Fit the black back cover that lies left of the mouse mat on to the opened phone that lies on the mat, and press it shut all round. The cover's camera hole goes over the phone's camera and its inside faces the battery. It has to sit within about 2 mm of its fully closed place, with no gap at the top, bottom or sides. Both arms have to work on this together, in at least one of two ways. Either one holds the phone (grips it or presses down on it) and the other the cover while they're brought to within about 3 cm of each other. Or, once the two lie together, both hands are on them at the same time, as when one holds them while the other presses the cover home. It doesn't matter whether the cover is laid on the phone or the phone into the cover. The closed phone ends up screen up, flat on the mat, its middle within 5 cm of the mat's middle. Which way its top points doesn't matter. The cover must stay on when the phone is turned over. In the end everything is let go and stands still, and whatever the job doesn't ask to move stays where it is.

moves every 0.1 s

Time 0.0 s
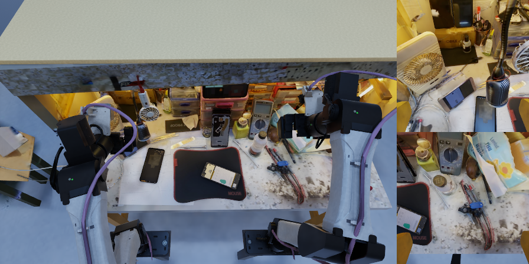C559 R576647342500589545600498503094 L440645341500556583600501500094

R495506498500496500500 L501507498499500500500
R490511496501492501500 L502514496498501500500
R480521493502484501500 L503528493496502500500
R472524492504477502500 L504535490495502501500
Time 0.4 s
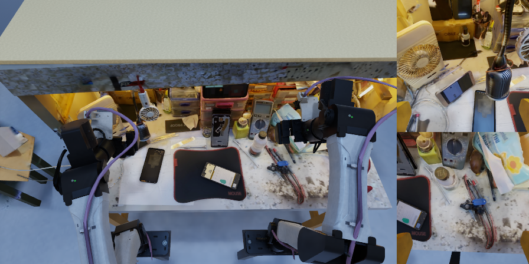C559 R573653339497590543600499510094 L441651340501560580600500499094

R476514495505480502500 L504524493497502501500
R474514497506479502500 L504523494498503501500
R472517498507476502500 L504525494498503502500
R476516498506480502500 L504522495498503502500
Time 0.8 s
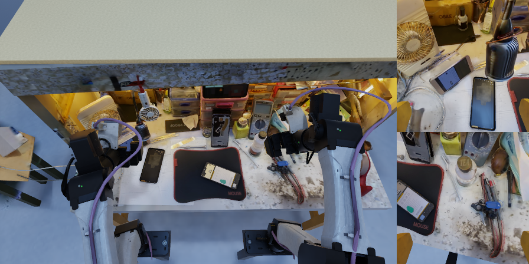C559 R566661336487590542596501529094 L442662336502565576600499498094

R474516497506479503500 L505524495498503502500
R472517498507476503500 L504525495498503502500
R475514497506480503500 L503521496499502502500
R473517495505478503500 L503524495498502502500
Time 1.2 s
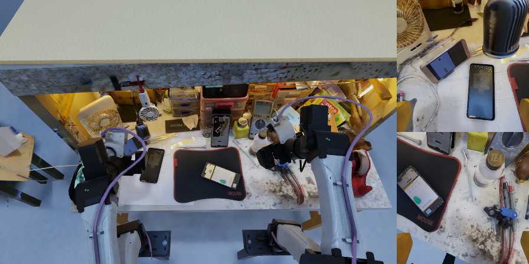C559 R560668334477589540589502546094 L444671334504569572600499496094

R471518496506476503500 L503526495498503502500
R475515496506480503500 L502521496499502502500
R473517494505479503500 L503524495498503502500
R471518495507477504500 L503526496499503502500
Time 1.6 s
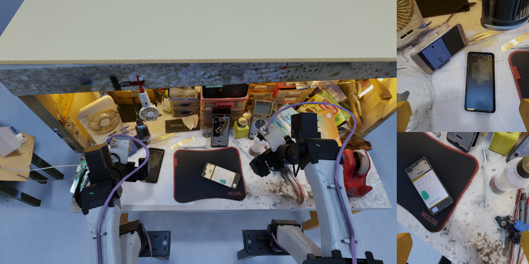C559 R554675332469587537579502561094 L445680331505572569600499494094

R475514495506480504500 L502520497499503502500
R474517494505479504500 L503524497498502502500
R471518495506477504500 L504524499499503502500
R475515495505480504500 L504521499
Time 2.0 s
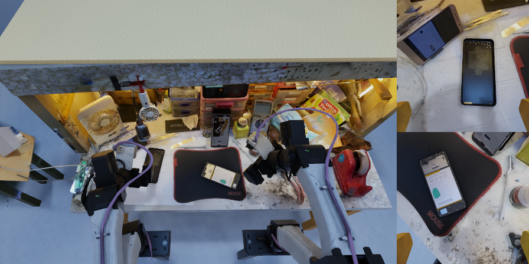C559 R547682329460586531565503576094 L447690328507576565600498491094

R474519494504480504500 L503521500498502501500
R473521495505479504500 L503518504500502502500
R474521495504480504500 L503516504
R475526496503482504500 L504521505499501502500
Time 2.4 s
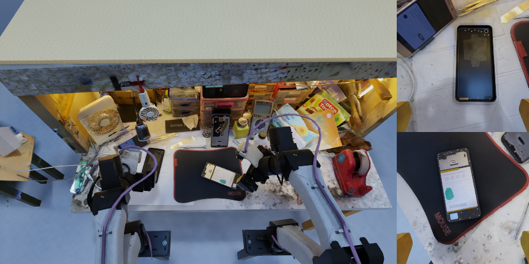C559 R541690327454585525551502586094 L448696328508578562599499488094

R476527500504484505500 L504521507499501501500
R480523500504487504500 L503516508
R483522503503491504500 L503517509499499501500
R486518507504494504500 L504514511
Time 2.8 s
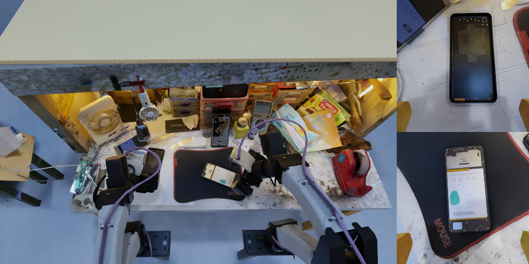C559 R537699326451584521542502591094 L450703328509580559599499486094

R487516506503495504500 L504512511501499501500
R489515504502496503500 L502512510500498500500
R489512504502497503500 L501509510
R490511503502497503500 L502508510501499500500
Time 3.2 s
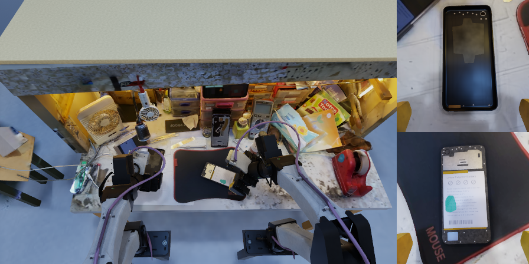C559 R535704328450584521540500592094 L452708330510583556599499485094

R492511502501498503500 L502507508
R493509502500499503500 L501505507
R493506501500499503500 L501504506
R493506500499499503500 L501505505
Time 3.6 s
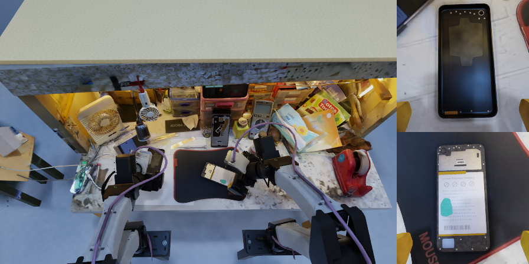C559 R534707329449583523539499592094 L453710331510582556599498485094

R493507499 L502505505500499500500
R493509498498499502500 L502506505
R494507497498499502500 L501504504
R495504497 L500501504
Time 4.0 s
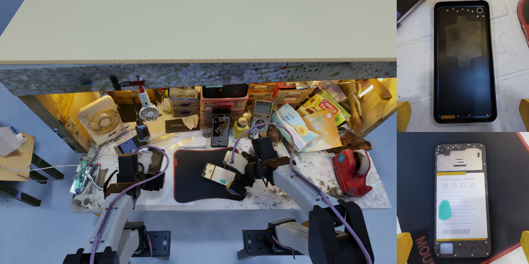C559 R533709330449583522539499592094 L453712332510583555599498484094

R496502497 L499500503
R496502496 L499500502
R496502495
R497502496
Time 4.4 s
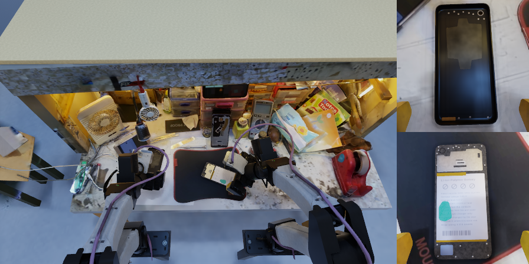C559 R533709329449583522539499592094 L453712332510583555599498485094

R497500497
R497500498
R497500498
R497500498
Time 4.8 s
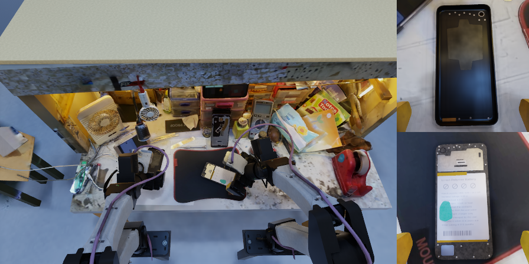C559 R533709329449583522539499592094 L453712333510582556599498485094

R498500498
R498499498
R498499497
R498499498
R498499498
R498500497
R494503499 L501502505
R492507501 L502504510
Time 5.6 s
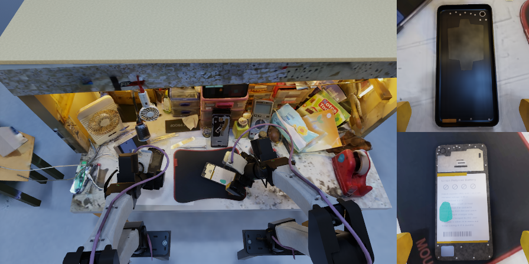C559 R532710329449583522539500592094 L453713333510583555599498486094

R488512502 L504506516
R488514504 L504503521
R489513505 L503499524504500500500
R493508507 L501494522505500500500
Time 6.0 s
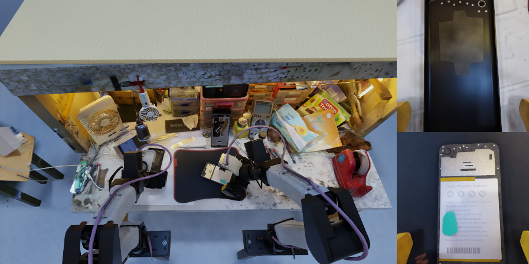C559 R529714329448583519537502593094 L454718335510585551599497485094

R496507507 L500492521506500500500
R498507506 L500493519506500501500
R499509504 L500496517505500501500
R499509502 L501497515505500500500
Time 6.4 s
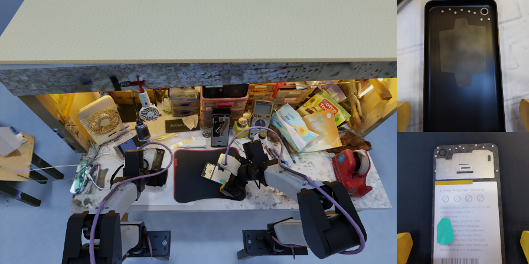C559 R528717330447583520538502593094 L455719338510585553599498485094

R500507502 L500496513504500500500
R500506502 L500498510504500500500
R500507502 L500500507
R501505502 L500500505
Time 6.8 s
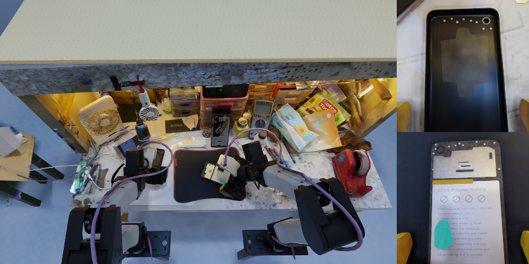C559 R528719330447582520538502593094 L455719340510583555599499485094

R501504502 L500500503
R501501502
R501501502
R501502501
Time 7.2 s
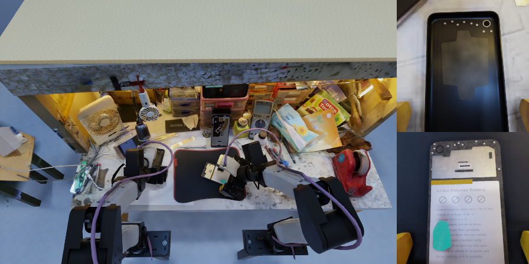C559 R527719331447582521538501593094 L455719340510582556599499485094

R501502501
R501502501
R501502500
R502502500
R502501500
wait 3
R501501500500500499494 L500500500500500500494
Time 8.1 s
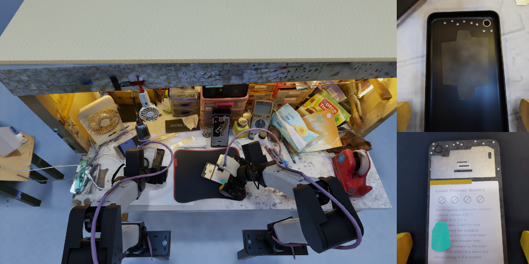C559 R528719331447582521538501592093 L455720340510583556599499485093

R501501500500500499494 L500500500500500500494
R501501500500500500488 L500500500500500500488
R501501500500500500488 L500500501500500500488
R501501500500500500488 L500500500500500500488
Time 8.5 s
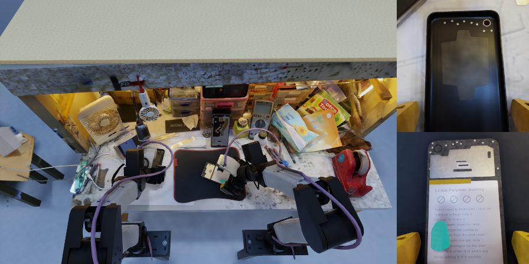C559 R528719331447582521538501592078 L455720340510583555599499485078

R501501499500500500488 L500499501500500500488
R501501500500500500488 L500499501500500500488
R501501500500500500488 L500499501500500500488
R500500500500500500488 L500499501500500500494
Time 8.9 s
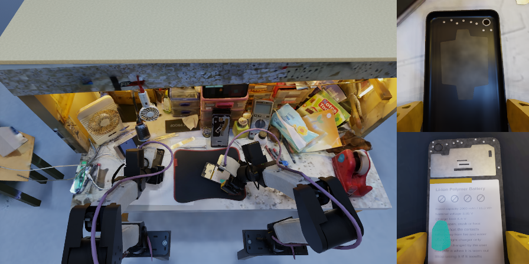C559 R528719331447582521538501592066 L455720340510583555599499485071

R500500500500500500494 L500499501500500500494
R500500500500500500494 L500499501500500500494
R502492500503502502494 L500493500501500500504
R503484500505504504504 L500487499
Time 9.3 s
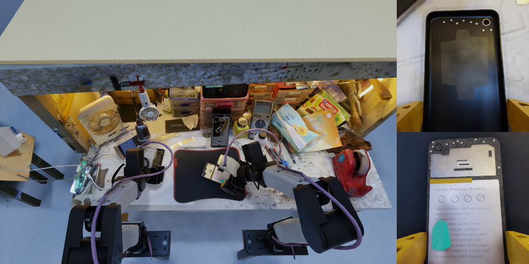C559 R528719330447582521538501592066 L455720340510583555599499485071

R506468500511508509500 L506477497
R506453502516510513500 L512467496501499500500
R508449505516512516500 L525472495500496500500
R507452506513512517500 L533483492499493500500
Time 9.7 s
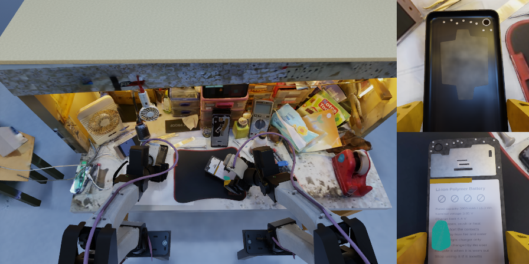C559 R531707331443572540549490587066 L461711340511581558598499482071

R504464503507509516500 L529497490497492500500
R504468502504510516500 L527500490497488500500
R505467502503510518500 L527498495499486500500
R505468503503510517500 L525496498500487500500
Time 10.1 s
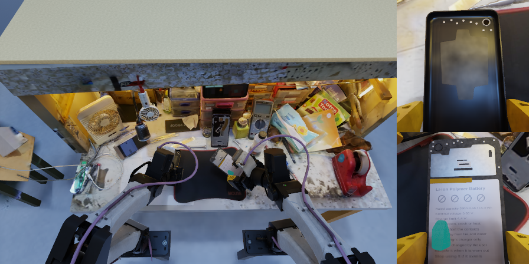C559 R534699332441562551561493579066 L474713336510583554599499484071

R506467505502510518500 L527494500501487500500
R507467505500510519500 L528494500502485500500
R507470505500509517500 L525494501502486501500
R507467506500509518500 L528495499502487500500
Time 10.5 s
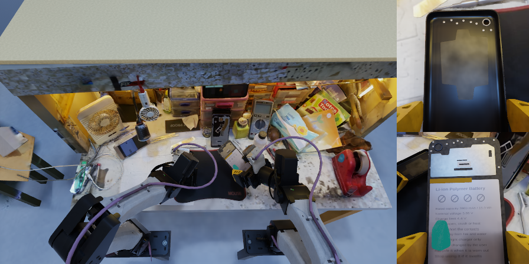C559 R538693333440555558571504570066 L487713334507584555599499489071

R507464507500509519500 L528495499502486501500
R506464507501508518500 L524495499502487501500
R507459509501508518500 L528495498502488501500
R508454510502508519500 L527495497502487501500
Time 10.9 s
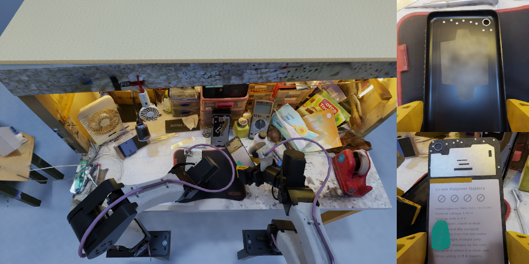C559 R542689334440550563578519559066 L498712334503583555600498497071

R508454511503507517500 L524496498502488502500
R510450511502507519500 L526501497502489502500
R510449510501507520500 L524505497502489503500
R508455508502505517500 L515505498502490503500
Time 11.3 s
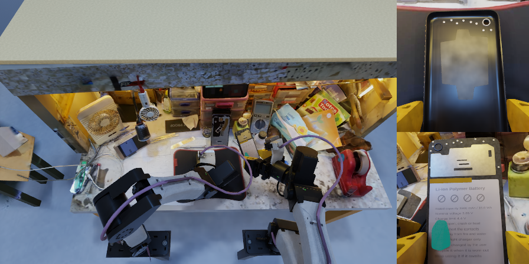C559 R547680338441542569581534548066 L510714332500583555600498503071

R507456507502505517500 L505507499502492503500
R507459506501504517500 L494508501502493503500
R509457507501504516500 L492510503502495504500
R505461506503502511500 L493507503502497504500
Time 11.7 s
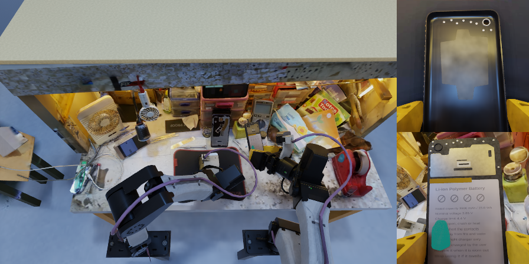C559 R550673339441536572578548539066 L512717331497584555600498507071

R503465505503500510500 L494506503502498503500
R502469503503500509500 L493505502502498503500
R503471503504500507500 L492506502502498503500
R501476502504499504500 L491505501502498504500
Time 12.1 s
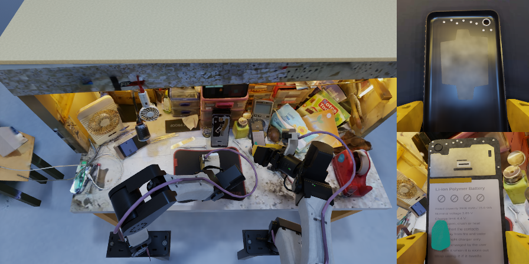C559 R552671340440535572575557535066 L513718332498583556600497507071

R498482500504498503500 L490504500502498504500
R498486500503498502500 L490503500501498504500
R498487499503498502500 L489503500501498505500
R498490499503498502500 L489503500501498505500
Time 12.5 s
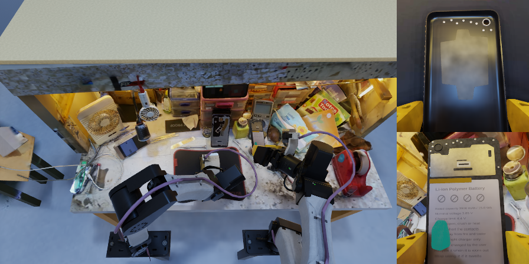C559 R551672340440536571573560532066 L513718332499583556600496508071

R498490499503498501500 L489503499501498505500
R498489500504497501500 L489503500501498505500
R498489500504497501500 L489503500501498505500
R498488500505497500500 L488503500501498505500
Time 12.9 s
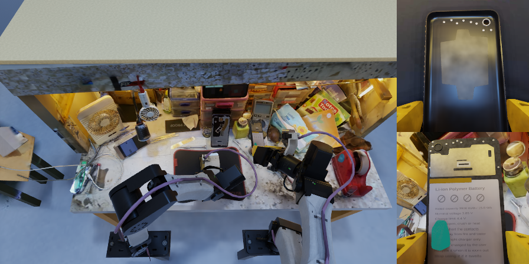C559 R551673340439537570573561531066 L513718332499583556600496508071

R499486500506498500500 L489503500501498505500
R499485500506498500500 L489503500501499505500
R499485500506498500500 L489503500501499505500
R499485500506498500500 L489503499501499505500
R499485500507498500500 L489503499501499505500
R499485501507498500500 L489503499501499505500
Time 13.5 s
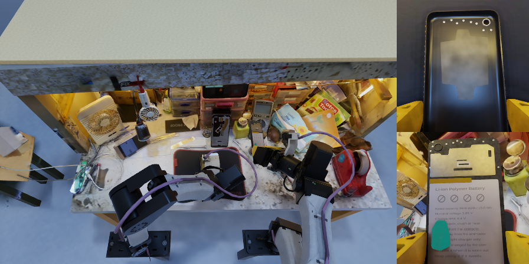C559 R551673340439536570572562531066 L514718332499583556600496508071

R499486501506498499500 L489503500501499505500
R499487501506498499500 L489503500501499505500
R499487501506498499500 L489503499501499505500
R499487501506498499500 L489503499501499505500
R499487501506498499500 L489503499501499505524
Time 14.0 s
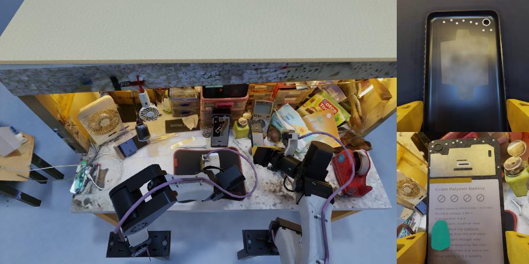C559 R551672339439536570572562531066 L514718332499583556600496508075

R499487501506498499500 L488503500501498505524
R500488502506498499500 L488503500501499505516
R500489502505499499500 L490503499501499505500
R501490503504499498500 L491502499500499505500
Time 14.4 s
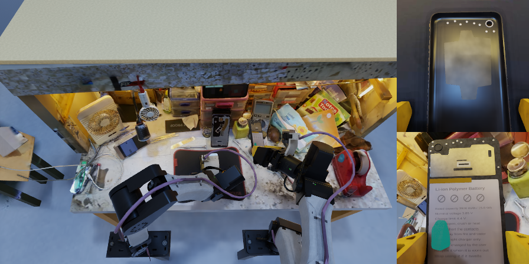C559 R551671339438534570571562533066 L513719332498582556600497508094

R501491503504500498500 L492502499500499504500
R501492503504500498500 L492494500501498500500
R501494502503500499500 L492487499502498496500
R501495502503500499500 L491476499503497489500
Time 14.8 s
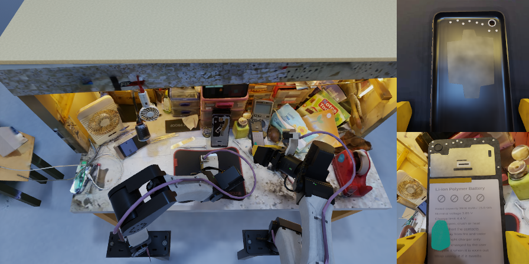C559 R551670339438534570571561534066 L512718332498582557600496509094

R501495502503500499500 L493464500504496481500
R501495502503500499500 L496463502502495475500
R501495502 L499469502500495473500
R501496502 L499479500497496473500
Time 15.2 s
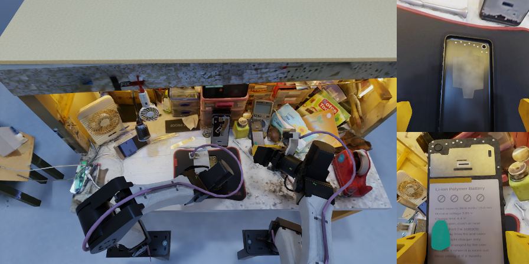C559 R551670339438533571572561534066 L509707333513578561595473514094

R501496502 L500484498496496474500
R495498500501499502500 L501483497496497472500
R489499499500498505500 L504481498497498471500
R479501496498497512500 L504481498497499470500
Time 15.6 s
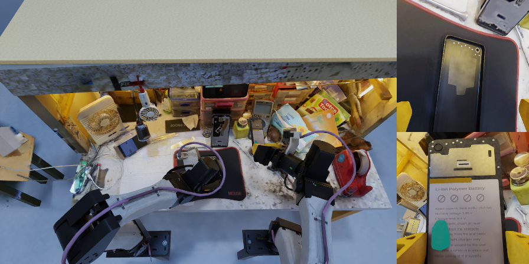C559 R550668340437531571570561536066 L507704332529575559585451520094

R470506493495495518500 L505480499497500470500
R466509491491493522500 L505480499498501470500
R467507493489493523500 L506478499498501469500
R469503495487493523500 L506476498499502469500
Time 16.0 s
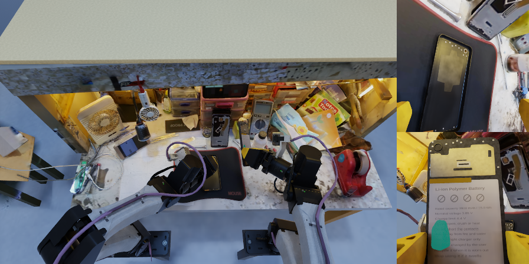C559 R539671336426523563554576536066 L505700332546567559569432524094

R469502495486492523500 L507474498500503468500
R470502495484492522500 L506472498500505468500
R471503495483492520500 L506470499501506468500
R472503495481492519500 L506467499502508468500
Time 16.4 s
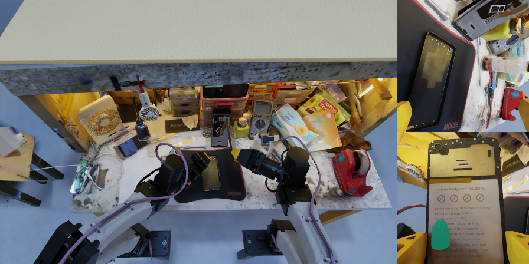C559 R530671334416515551534590528066 L504696333561553559547416527094

R473503495481492518500 L506465497503510468500
R474503495480492517500 L505462495504512468500
R474502494480492516500 L505458494504514469500
R474502493479492514500 L504455493505517470500
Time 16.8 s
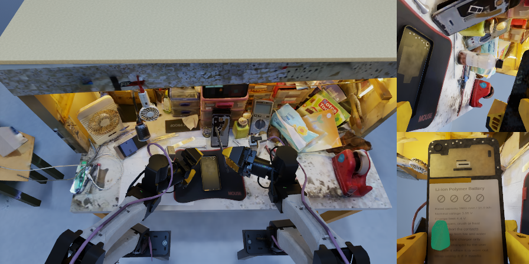C559 R521672332409511539517598510066 L502690334575535556524407527094

R475502493479492513500 L504455492506519472500
R483503495484495510500 L505465491506517479500
R486503497486496508500 L506469488506518484500
R487503497487497507500 L505471488506517486500
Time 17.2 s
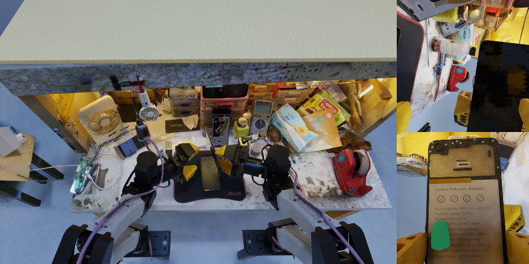C559 R515673331405508530507600495066 L501682334586518548507403524094

R486504496487496506500 L502472490506516488500
R488504496489497505500 L501475491506514490500
R490503497490498505500 L501476491506514491500
R491503498491498504500 L501476492507513492500
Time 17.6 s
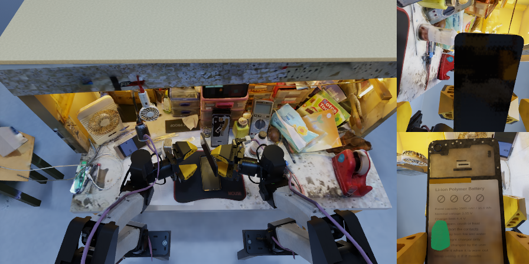C559 R511673330403506524503599484066 L500679334591510540500403523094

R492503499493499503500 L501479494507511494500
R495503499495500502500 L501482496506507496500
R497502500498501501500 L501486500504503498500
R498503501 L501488501504502499500
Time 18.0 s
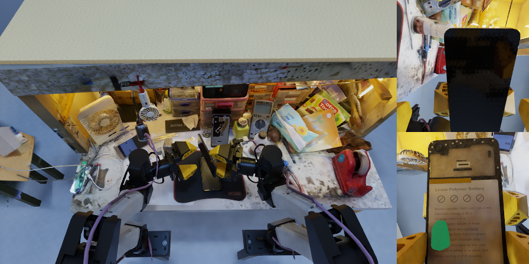C559 R510673329403505522501598480066 L500678333593507536499403523094

R499504501 L501488501504502499500
R499504501 L500488501504502499500
R499505501 L500489501504502499500
R499504501 L501489501504502499500
R499504501 L501489501504502499500
R499505501 L501489501504502499500
R499505501 L501489501504502499500
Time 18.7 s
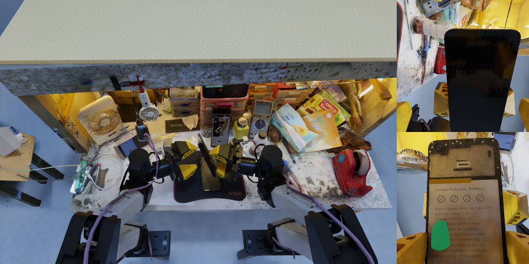C559 R510673329403505522501598480066 L500678333593507536498403523094

R499505501 L501489501504502499500
R499505501 L500490500503502499500
R499505501 L500493499502502499500
R499505501498502500500 L500496498
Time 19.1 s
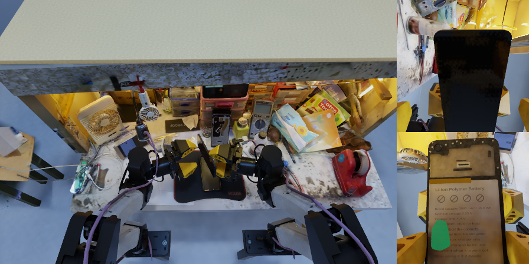C559 R510673329402505521501598480066 L500676333593506535498402521094

R500505501498502500500 L500496499
R500504501 L500497499
R500503502 L500497499
R501502502 L500497499
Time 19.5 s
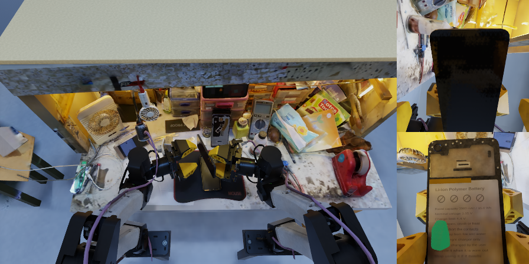C559 R510673329402505521500598480066 L501676333594506535498402521094

R501503502 L500497499
R501503502 L500497499
R501503502 L500497499
R501503502 L500497499
R501503502 L500497500
R501503501 L500497500
R501502501 L500497500
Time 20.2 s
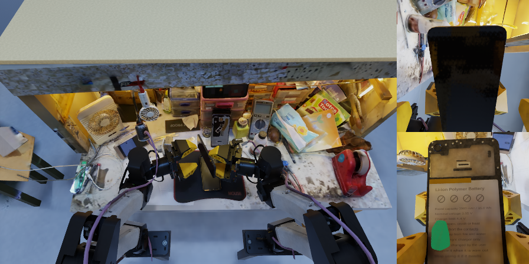C559 R510674329403505522500598479066 L501676333594506535498402522094

L499497500
L499497500
L500497500
L500497500
L500498500
L503498501
L506499503
L510500504
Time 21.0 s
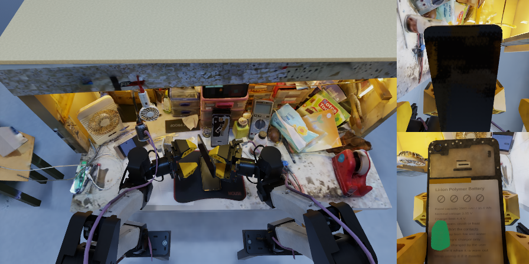C559 R510674329403505523500598479066 L501675333594505534498402521094

L512501507
L512502507
L510501508
L509501508501497500500
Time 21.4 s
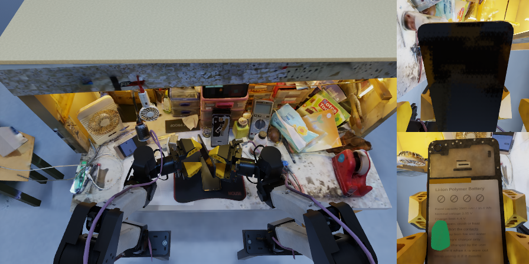C559 R510674329403505523500598479066 L505676334594505532498402521094

L508501508
L506501507
L505500506
L505500505
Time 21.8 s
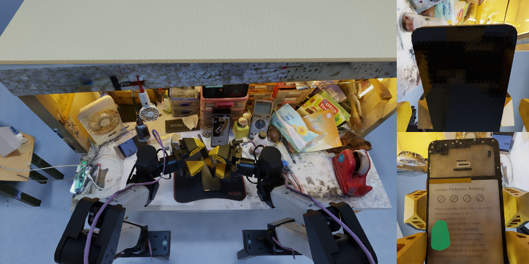C559 R510674329403505523500598479066 L507676335594505533498402520094

L505501505
L503502504
L501502504
L501501504
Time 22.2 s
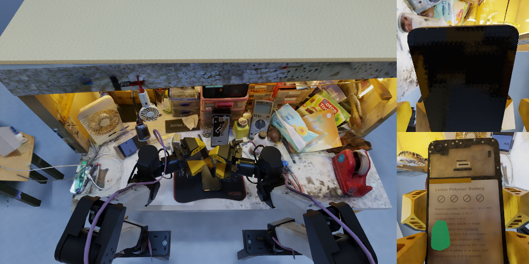C559 R510674329403505523500598479066 L507676335594505534498402520094

L501501503
L501501503
L501502503
L501502503
L501502503
L501502503
L501502503
L501502502
hold
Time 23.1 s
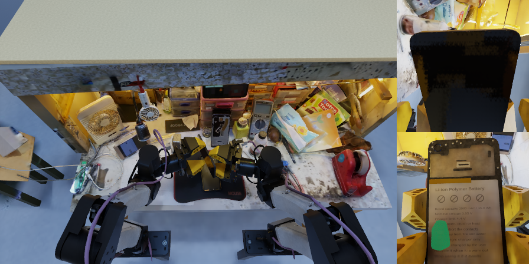C559 R510674329403505523500598479066 L508676336594505535498402520094

hold
hold
hold
L500500500500500500494
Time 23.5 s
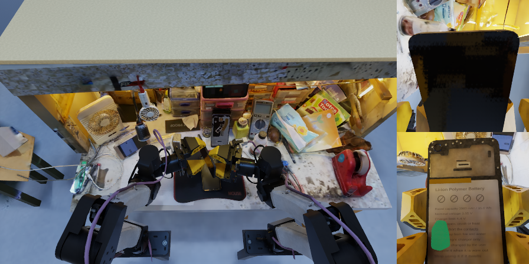C559 R510674329403505523500598479066 L508676336594505535498402520093

L500500500500500500494
L500500500500500500488
L500500500500500500488
L500500500500500500488
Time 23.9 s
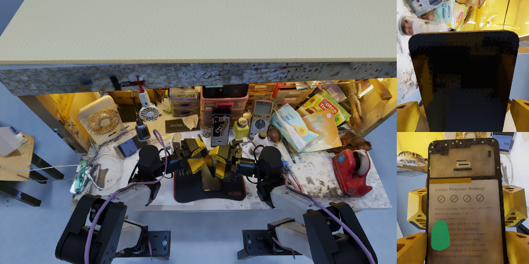C559 R510674329403505523500598479066 L508676336594505535498402520077

L500500500500500500488
L500500500500500500488
L500500500500500500488
L500500500500500500488
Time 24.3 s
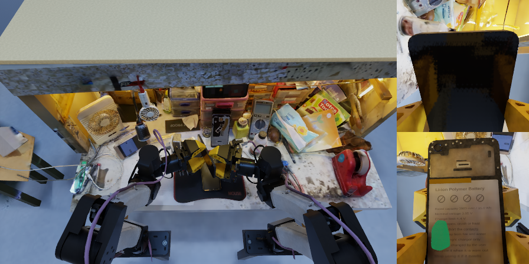C559 R510674329403505523500598479066 L508676336594505535498402520066

L500500500500500500494
L500500500500500500494
L500500500500500500494
L500500500500500500504
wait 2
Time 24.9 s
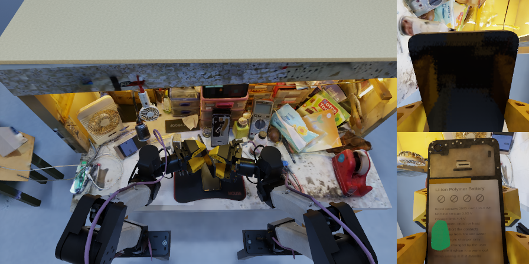C559 R510674329403505523500598479066 L508676336594505535498402520066

R500500500500500500523
R500500500500500500523
R500500500500500500515
hold
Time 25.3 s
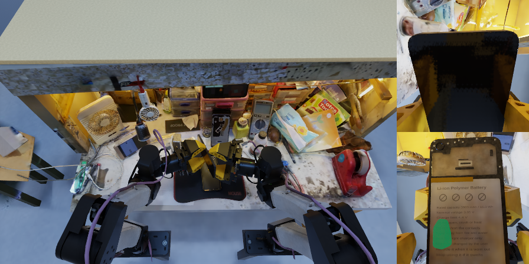C559 R510674329403505523500598479088 L508676336593505535498402520066

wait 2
R506501502502504499500
R513501504504507498500
R524501507508513496500 L502502499499500502500
R533504510511518495500 L503506499498499504500
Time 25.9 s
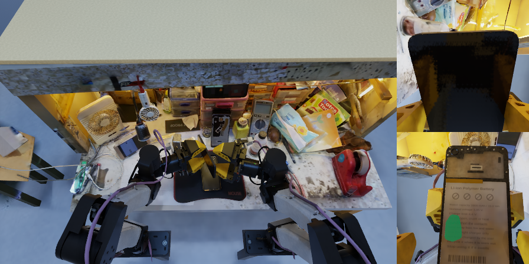C559 R514672330405504531499599486088 L508677336593506535499402522066

R535509512512521492500 L506511499497497509500
R534512512512521490500 L507513501498495513500
R532514513511520487500 L507515502498495518500
R532516514511520485500 L506520502497495521500
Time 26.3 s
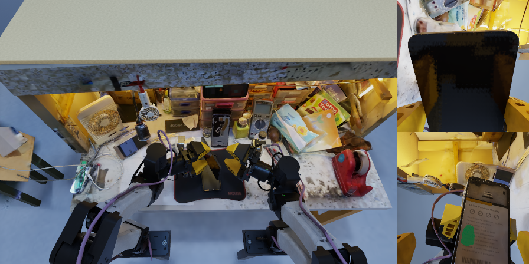C559 R525671333414504551505600502088 L511680335591518537509403524066

R531519514510520483500 L504525502496496524500
R531522514508519482500 L503529501495497526500
R532522514507519480500 L502530500495499528500
R533522514506519479500 L502529499495500529500
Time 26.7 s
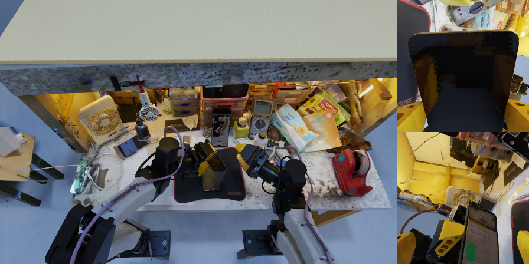C559 R534673337427508568522597512088 L514685336584539537530409528066

R532522512505517477500 L501530498495502531500
R531522511504516476500 L500532497494504531500
R528522510502514474500 L498531496493505532500
R526519509502512472500 L496530495493506531500
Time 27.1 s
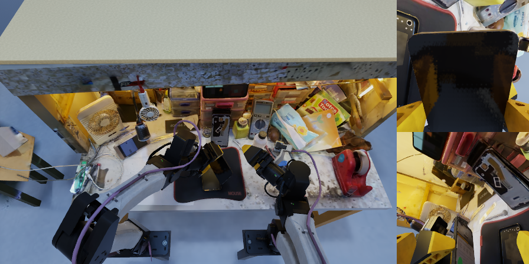C559 R543678340441517579544589513088 L518691336572562531555422530066

R523516507500509470500 L496528493493508531500
R522514506500507469500 L494527492494509531500
R520514503498504469500 L494525492494510530500
R517516501496502469500 L492524491493511530500
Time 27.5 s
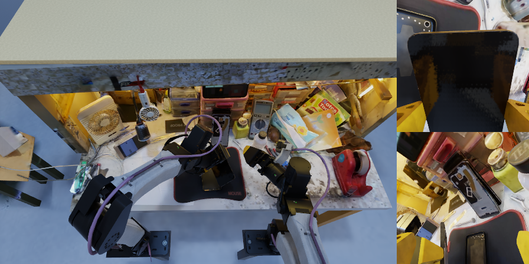C559 R548682342454531583567573510088 L520696336556580522576440527066

R515517499494499469500 L491523491493512530500
R513517498492497469500 L491523490493513530500
R510518496490494470500 L489523489492514530500
R507518494489492470500 L488522488492514530500
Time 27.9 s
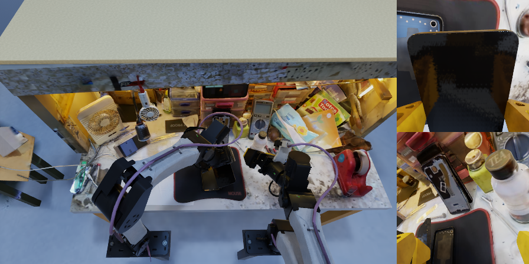C559 R552686342464547581585552508088 L523700337537592513590461518066

R506517493488490472500 L486523489492514530500
R505516493488489472500 L484523488492514531500
R505515493488488475500 L481526490492512527500
R504513493489489479500 L478527491493509522500
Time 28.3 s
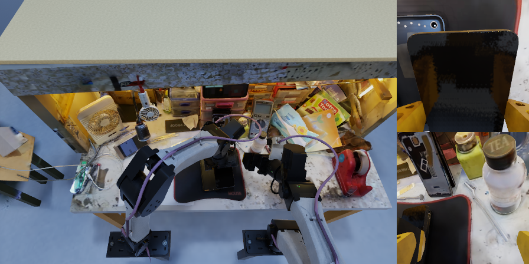C559 R554690341470563572594531512088 L524706337518598506598482507066

R504510493490490482500 L476525492493506518500
R502507494492492487500 L479519493494504515500
R501506494492491487500 L482515495495502511500
R502505495492490486500 L484512496496501509500
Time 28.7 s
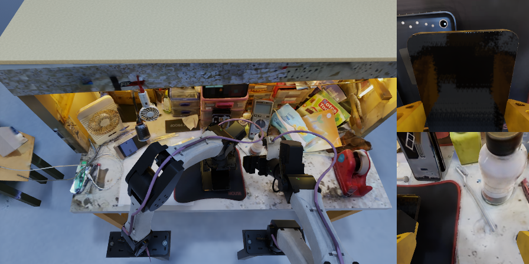C559 R555694340475573564597519517088 L522711336509600503599491503066

R501505495491489486500 L484512496497500507500
R502507494489487484500 L484511495496500507500
R502508493487486483500 L484510494496500507500
R502507493489488486500 L483510493496500507500
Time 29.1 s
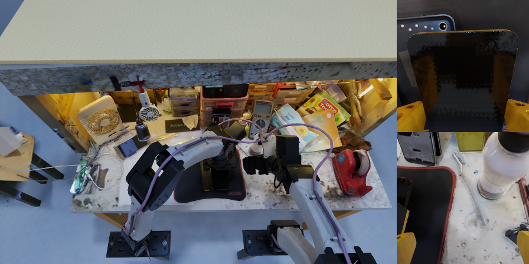C559 R555696340479581555596507526088 L522712337509599504599490503066

R502505493490490489500 L483510493496500507500
R502505492491491491500 L483510493495500507500
R500503494493493493500 L483510492495500507500
R499502495495495496500 L483511492495500508500
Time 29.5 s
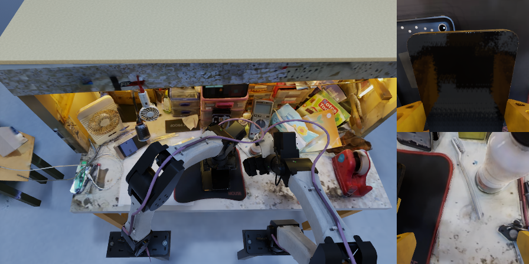C559 R556697339483586549595501532088 L522711337510599504599490503066

R498500495496497498500 L483511492495500508500
R498499496497498499500 L483510492495500507500
R498499497497498499500 L483510492495500507500
R498499497497498499500 L483509492495500507500
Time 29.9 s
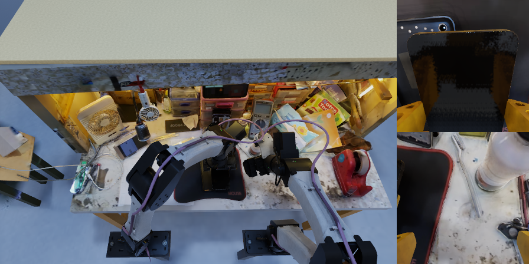C559 R557697338484586548594500533088 L522712337509599504600491503066

R498499497498498499500 L483509492495500507500
R498498497498498499500 L483509492495500507500
R497498498498498500500 L483509492495500507500
R497498498498498500500 L483509492495500507500
R497498497498498500500 L484509492496500507500
R497498498498498500500 L487508492496500506500
R497498498498498500500 L491505493497500504500
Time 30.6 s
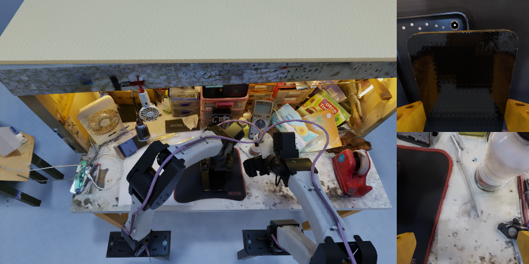C559 R557697338484586548594500533088 L520713337506600502600494503066

R497498497498498500500 L495503495498500503500
R497498497497498500500 L496502496
R497498498498498500500 L496502496
R497498498498498500500 L496502496
R497498498498498500500 L496502497
R497498498498498500500 L497502497
R497498498498498500500 L497502497
R498498498 L497502497
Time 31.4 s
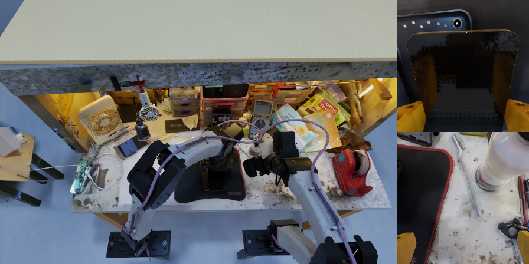C559 R556697338484587547594499534088 L519714336505600501600495503066

R498499498 L497501497
R499501498 L497501497
R499502498 L497501497
R499501499 L498501497
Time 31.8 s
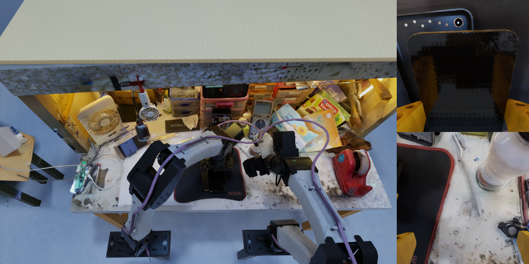C559 R556697338484587546594499534088 L519714336505600501600495503066

R499501499 L498501497
R499501499 L498501497
L498501497
L498501497
L498501497
L498501498
L498501498
L499501498
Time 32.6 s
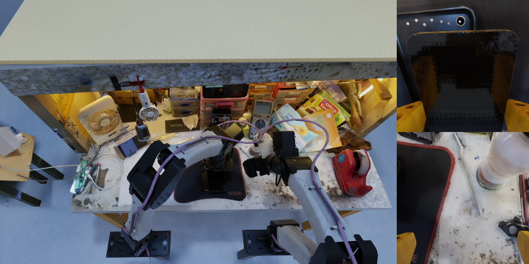C559 R556697338483587546594500534088 L519714336504600501600496503066

hold
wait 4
R500500500500500500494 L497501501500499500500
R500500500500500500494 L494502503501498500500
R500500500500500500488 L492503505
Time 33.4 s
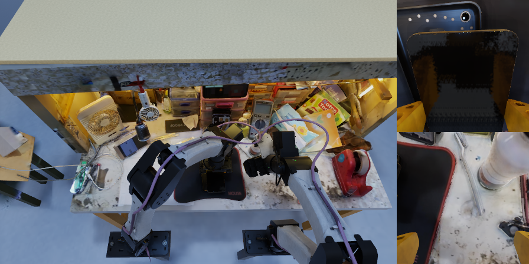C559 R556697338483587546594500535081 L517715335502600499600498503066

R500500500500500500488 L492502509501497500500
R500500500500500500488 L494499512502496499500
R500500500500500500488 L498498511502497498500
R500500500500500500488 L498499510502497498500
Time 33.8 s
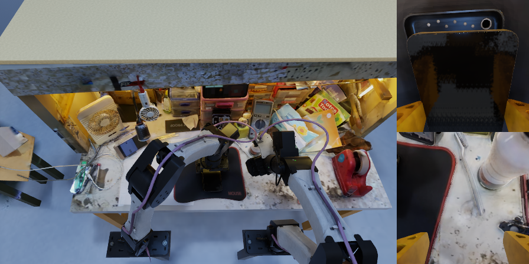C559 R556697338483587546594500535062 L514716336501600499600499506066

R500500500500500500488 L498500509501498499500
R500500500500500500488 L498501509
R500500500500500500488 L499502507
R500500500500500500488 L500502506501498499500
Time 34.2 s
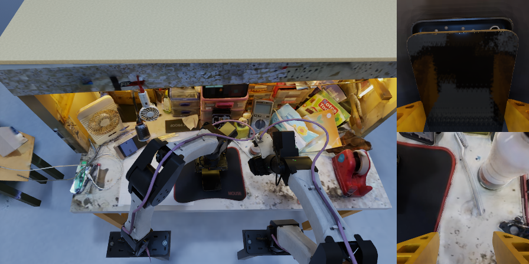C559 R556697338483587546594500535044 L513716337501600499600499508066

R500500500500500500488 L501500506
R500500500500500500488 L501500506
R500500500500500500488 L501500506
R500500500500500500488 L502500505
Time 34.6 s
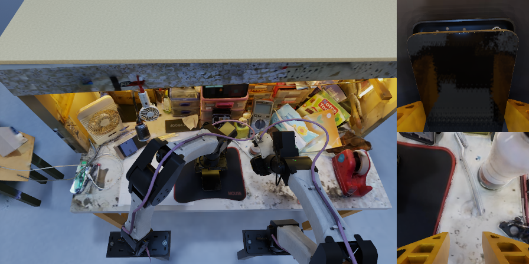C559 R556697338483587546594500535026 L513717337501600498600499508066

R500500500500500500493 L502499505
L502499505
L502499505
L502499505
L502499505
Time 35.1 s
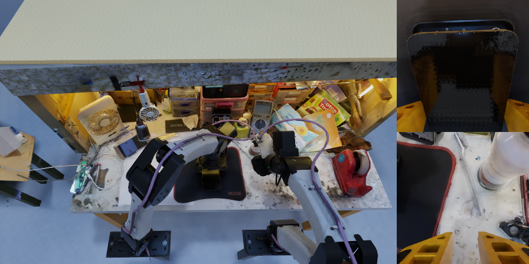C559 R556697338483587546594500535021 L513717338501600499600499508066

L502499505
L502499504
L501499503
L501499502
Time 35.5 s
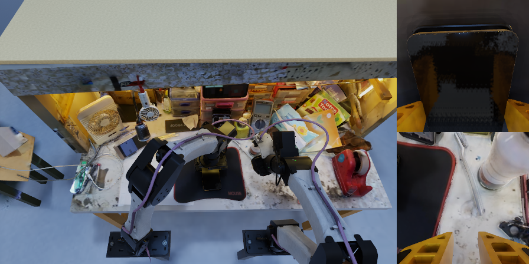C559 R556697338483587546594500535021 L513717338502600499600499509066

L501499502
L501499502
L501499502
L501499501
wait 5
L501501500
L500503500499500501500
L500504499
L499505499
L500503499
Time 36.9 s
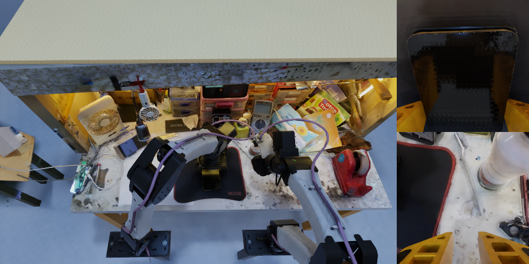C559 R556697338483587546594500535021 L513718338501600499600499509066

hold
hold
hold
hold
L500501499499501501515
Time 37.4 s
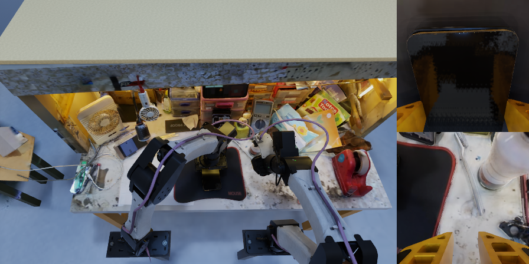C559 R556697338483587546594500535021 L513718339501600499600499509067

L500501499499501501515
L500501499499501501511
hold
hold
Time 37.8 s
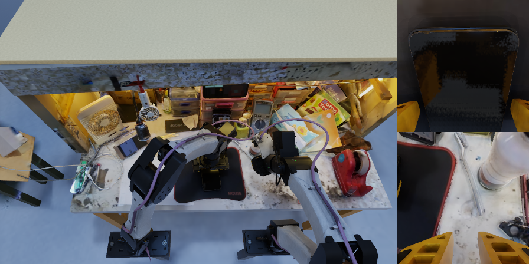C559 R556697338483587546594500535021 L513719338501600499600499509080

hold
R492503496 L500495500
R484505493 L500491500
R473510487 L499487503
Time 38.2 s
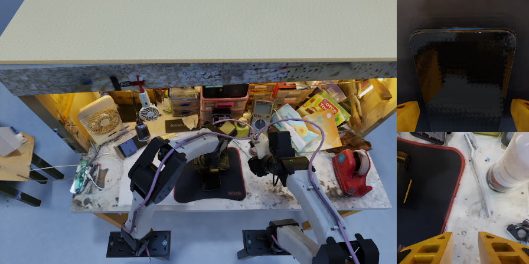C559 R551697337480587545592501539021 L513717339500600498600500509080

R470514483500504499500 L499484505499500500500
R477516483500506499500 L498485506
R479516486500509499500 L497490511497500500500
R478516488501510499500 L495497514495500500500
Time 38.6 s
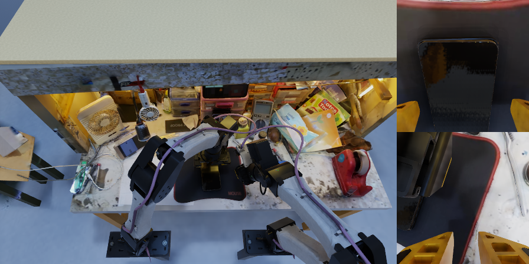C559 R540700330479588542591501542021 L514713342501600499600499510080

R479514489502509499500 L495501514494501500500
R478516489502510499500 L496502509494501500500
R478517490502511499500 L497501504494501499500
R480516491502510499500 L499499501495501499500
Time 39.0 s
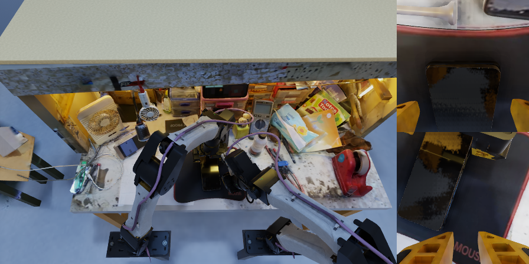C559 R529704324479589542590501544021 L513714347500600495599501510080

R482516495503511500500 L500499500496501498500
R485515499503511500500 L500499498497501499500
R486515500503510500500 L500500497497501499500
R493511502504509500500 L500500497
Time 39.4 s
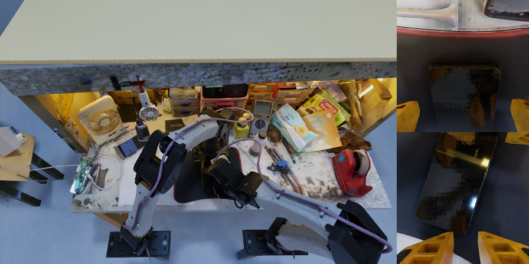C559 R521708321481589541591500541021 L513713347500600494600501510080

R494508506504508500500 L501500498
R495507508505507500500 L501500498
R495509508504506499500
R494505508504505500500 L501500498
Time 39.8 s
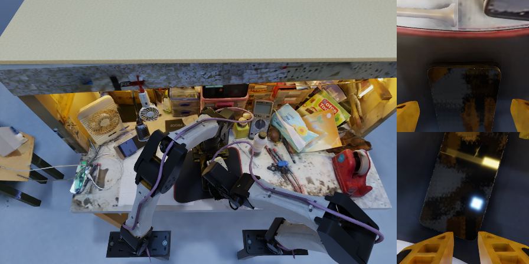C559 R519711321483589541592500539021 L513713347499600493600501509080

R494503509505505501500 L501501498
R496500509505505501500
R495500510505505501500
R495500510505505501500
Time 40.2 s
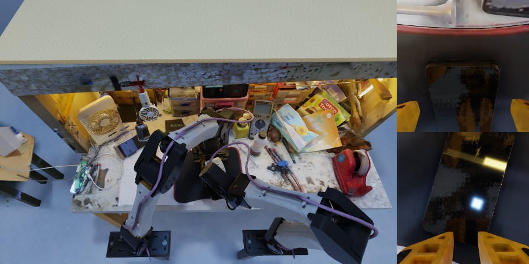C559 R517712321483589542592500538021 L513713347500600492600500509080

R494501510505504501500
R496499509504504501500
R498498509504504501500
R500496508505504501500
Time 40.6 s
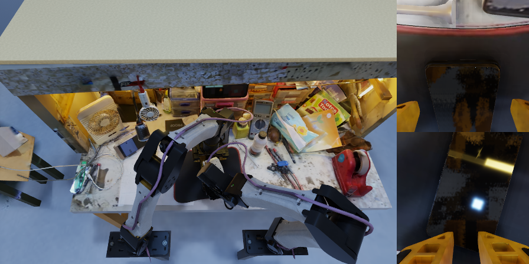C559 R515713322483589542593500538021 L513713347501600492600500509080

R501497507504504500500
R502498507504504500500
R502498506504504500500
R502498506504504500500
R502498506504504500500
R502498506504504500500
R502498507504504499500
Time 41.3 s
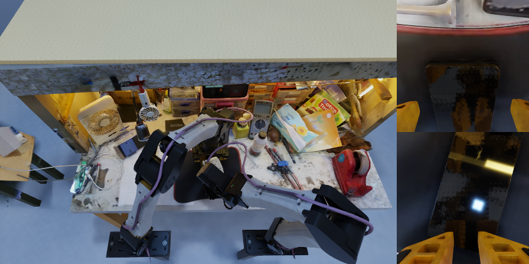C559 R515713322483589543593500537021 L513713347501600492600500509080

R502499506503503499500
R502499505503503500500
R502499504503502500500
R502499504503502500500
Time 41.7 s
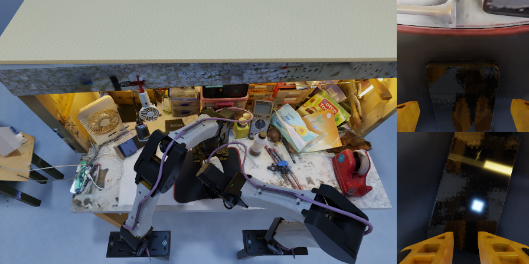C559 R515713323483588544593500536021 L513713347501600492600500509080

R502499504502502500500
R503499504502502500500
R503499504502502500500
R503499504502502500500
R503499504502502500500
R503500504502502500500
R502500503502502499500
R502500502
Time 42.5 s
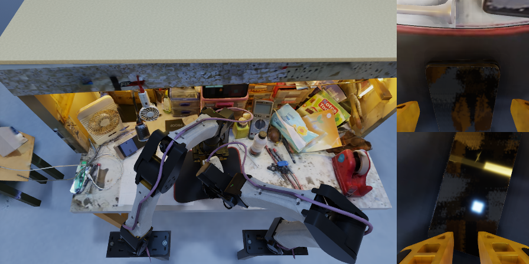C559 R515712323483588544593500536021 L513713347501600492600500509080

R503500502
R503500502
R502500501
R502501501
R502501501
R502501501
R502501501
R502501501
R502501501
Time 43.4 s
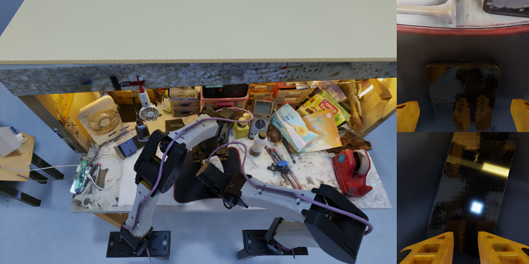C559 R515712324484588545594499535021 L513713347501600492600500509080

hold
hold
hold
L500500500500500500494
R501502500 L500501500500500500494
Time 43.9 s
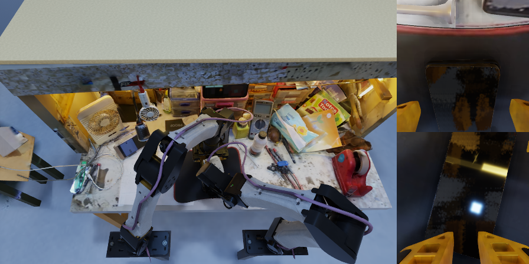C559 R515712324484588546594499535021 L513713347501600492600500509076

R501505500 L500504500501500500488
R501509500 L500508500500500500488
R501512499 L499512500500500500488
R502515498 L500514501501500500488
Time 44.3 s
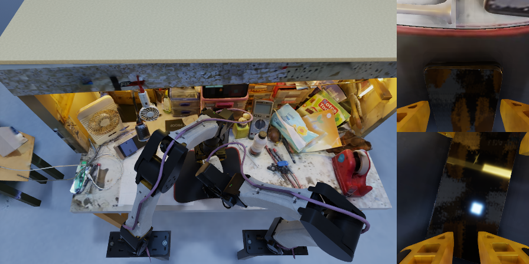C559 R515714324484587546594499535021 L513715346501600491600500509059

R503517498 L500515501501500499488
R503516498 L501515502501500499488
R502515498 L501513503501500499488
R502513498 L501513502501500499489
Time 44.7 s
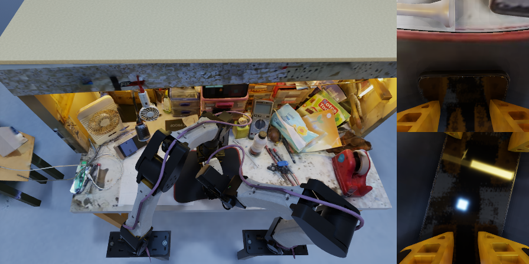C559 R515717324484587546594499535021 L513718346501600491600500509041

R502510498 L500510501501500500494
R505510496 L499509501
R507510494 L498509500
R507510493498499498500 L497509499
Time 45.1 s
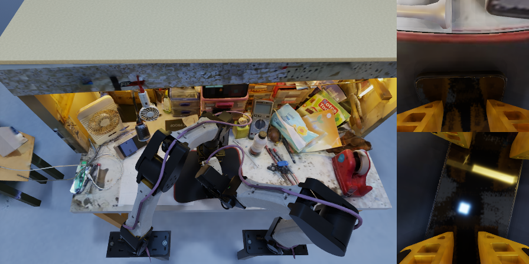C559 R514717326483586548594500534021 L513718347502600492600499509038

R507510493497499498500 L498509499
R508510492497499497500 L498509500
R508510492497499497500 L497509499
R508510492497499497500 L497509499
R508504491497499497500 L497502500
R509497490496499497500 L497495500
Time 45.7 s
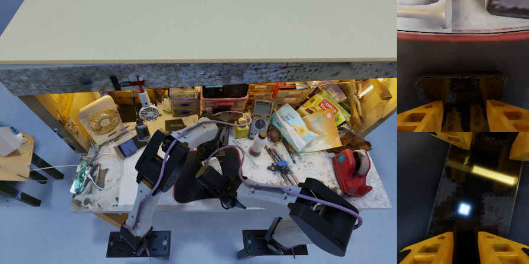C559 R514717326483586549594500534021 L513719347502600492600499509038

R510484489496499497500 L496481501
R510471489497499498500 L496467502
R515459494 L487453499504501500500
R524455496 L479443496508503500500
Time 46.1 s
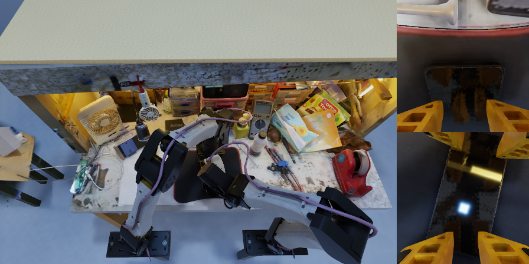C559 R516708325482585549594500534021 L512713346501600491600500509038

R535465497497499497500 L469443489512504500500
R541475497495498496500 L463449485514505501500
R540483496494496495500 L461459483515505501500
R527490493494494496500 L472474490511504502500
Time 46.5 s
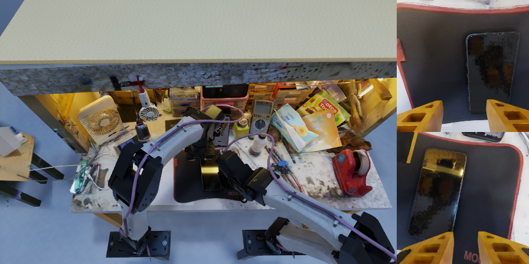C559 R529699327486585550596499528021 L501699341501600501600499505038

R522488493495492497500 L481481497510504501500
R519487495496492499500 L488485501508503500500
R520485497497493500500 L489488499507502500500
R517485497498494500500 L491485501508502499500
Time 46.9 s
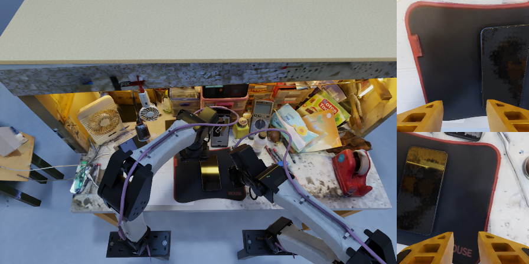C559 R536695328487587548596498529021 L497697339500600505600500503038

R511487495498493500500 L492485502508502499500
R507490495498493501500 L494486502507501499500
R506492495498494501500 L495489502506501499500
R504492496498494501500 L497490503506500499500
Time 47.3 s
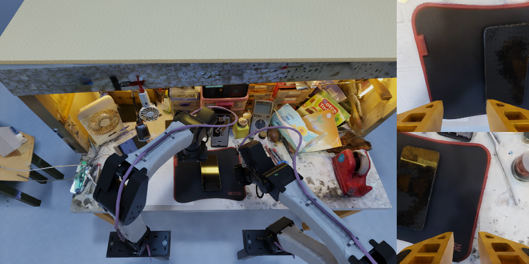C559 R540693328487587547595498531021 L496696339499600506600500501038

R503491496499495502500 L497491502505500499500
R503490497499495502500 L498490503505500499500
R504490497499495502500 L498490503505500499500
R503491497499495502500 L498490503505500499500
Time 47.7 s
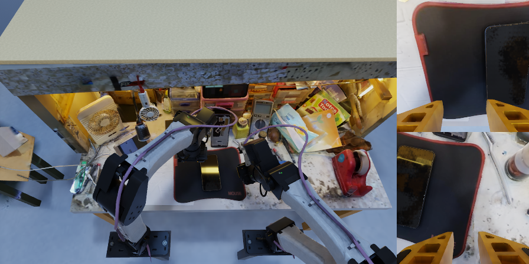C559 R543691329487588547595498531021 L496696339499600506600501501038

R500493497500495502500 L498490503506500499500
R497494496500495502500 L498490504506500499500
R496495496500495502500 L499492503505500499500
R496495496499496502500 L500494503504500499500
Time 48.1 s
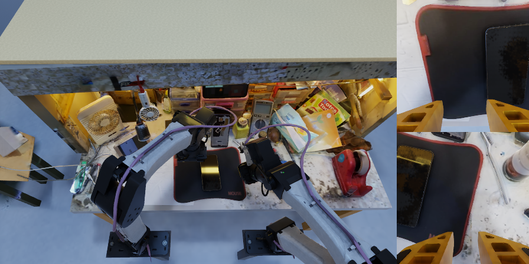C559 R543691329487588547595497532021 L495694339499600508600501501037

R496495496500496502500 L500495503503500499500
R496495496500497502500 L500495503503500499500
R496495497500497502500 L500495503503500499500
R496495497500497502500 L500495502503500499500
R497495497500497503500 L500495503503500499500
R496495497500497503500 L500495503503500499500
R496495497500497503500 L500495502503500499500
R496495497500497502500 L500495502503500499500
R496495497500497502500 L500495502503500499500
R496495497500497502500 L500495502503500499500
R497495497500497503500 L500496502503500499500
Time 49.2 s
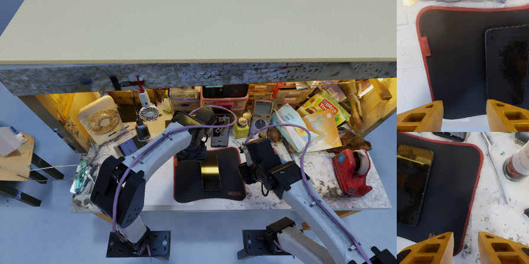C559 R543691329487588546595497532021 L495694339500600509600500501037

R496495497500497503500 L500496502
R496496497500497502500
R497496497500497502500
R497497498500497502500
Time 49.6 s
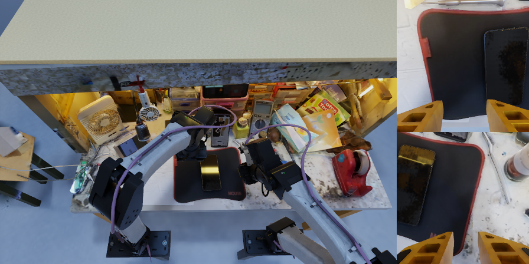C559 R543691328486587546594498533021 L495693339500599511600500501037

R497497498
R498497498
R498497498
R498497498
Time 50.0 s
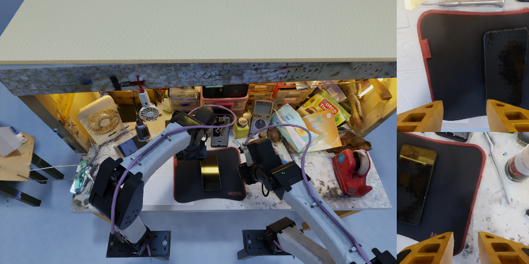C559 R543691328485587546594498533021 L495693339500599511600500502037

R498497498
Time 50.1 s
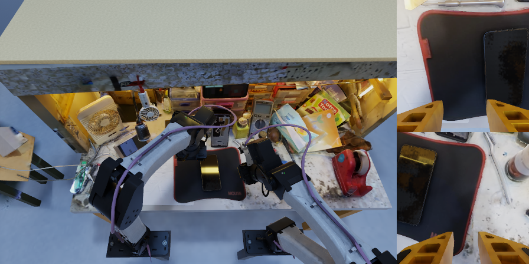C559 R543691328485587546594498533021 L495693339500599511600500502037

done
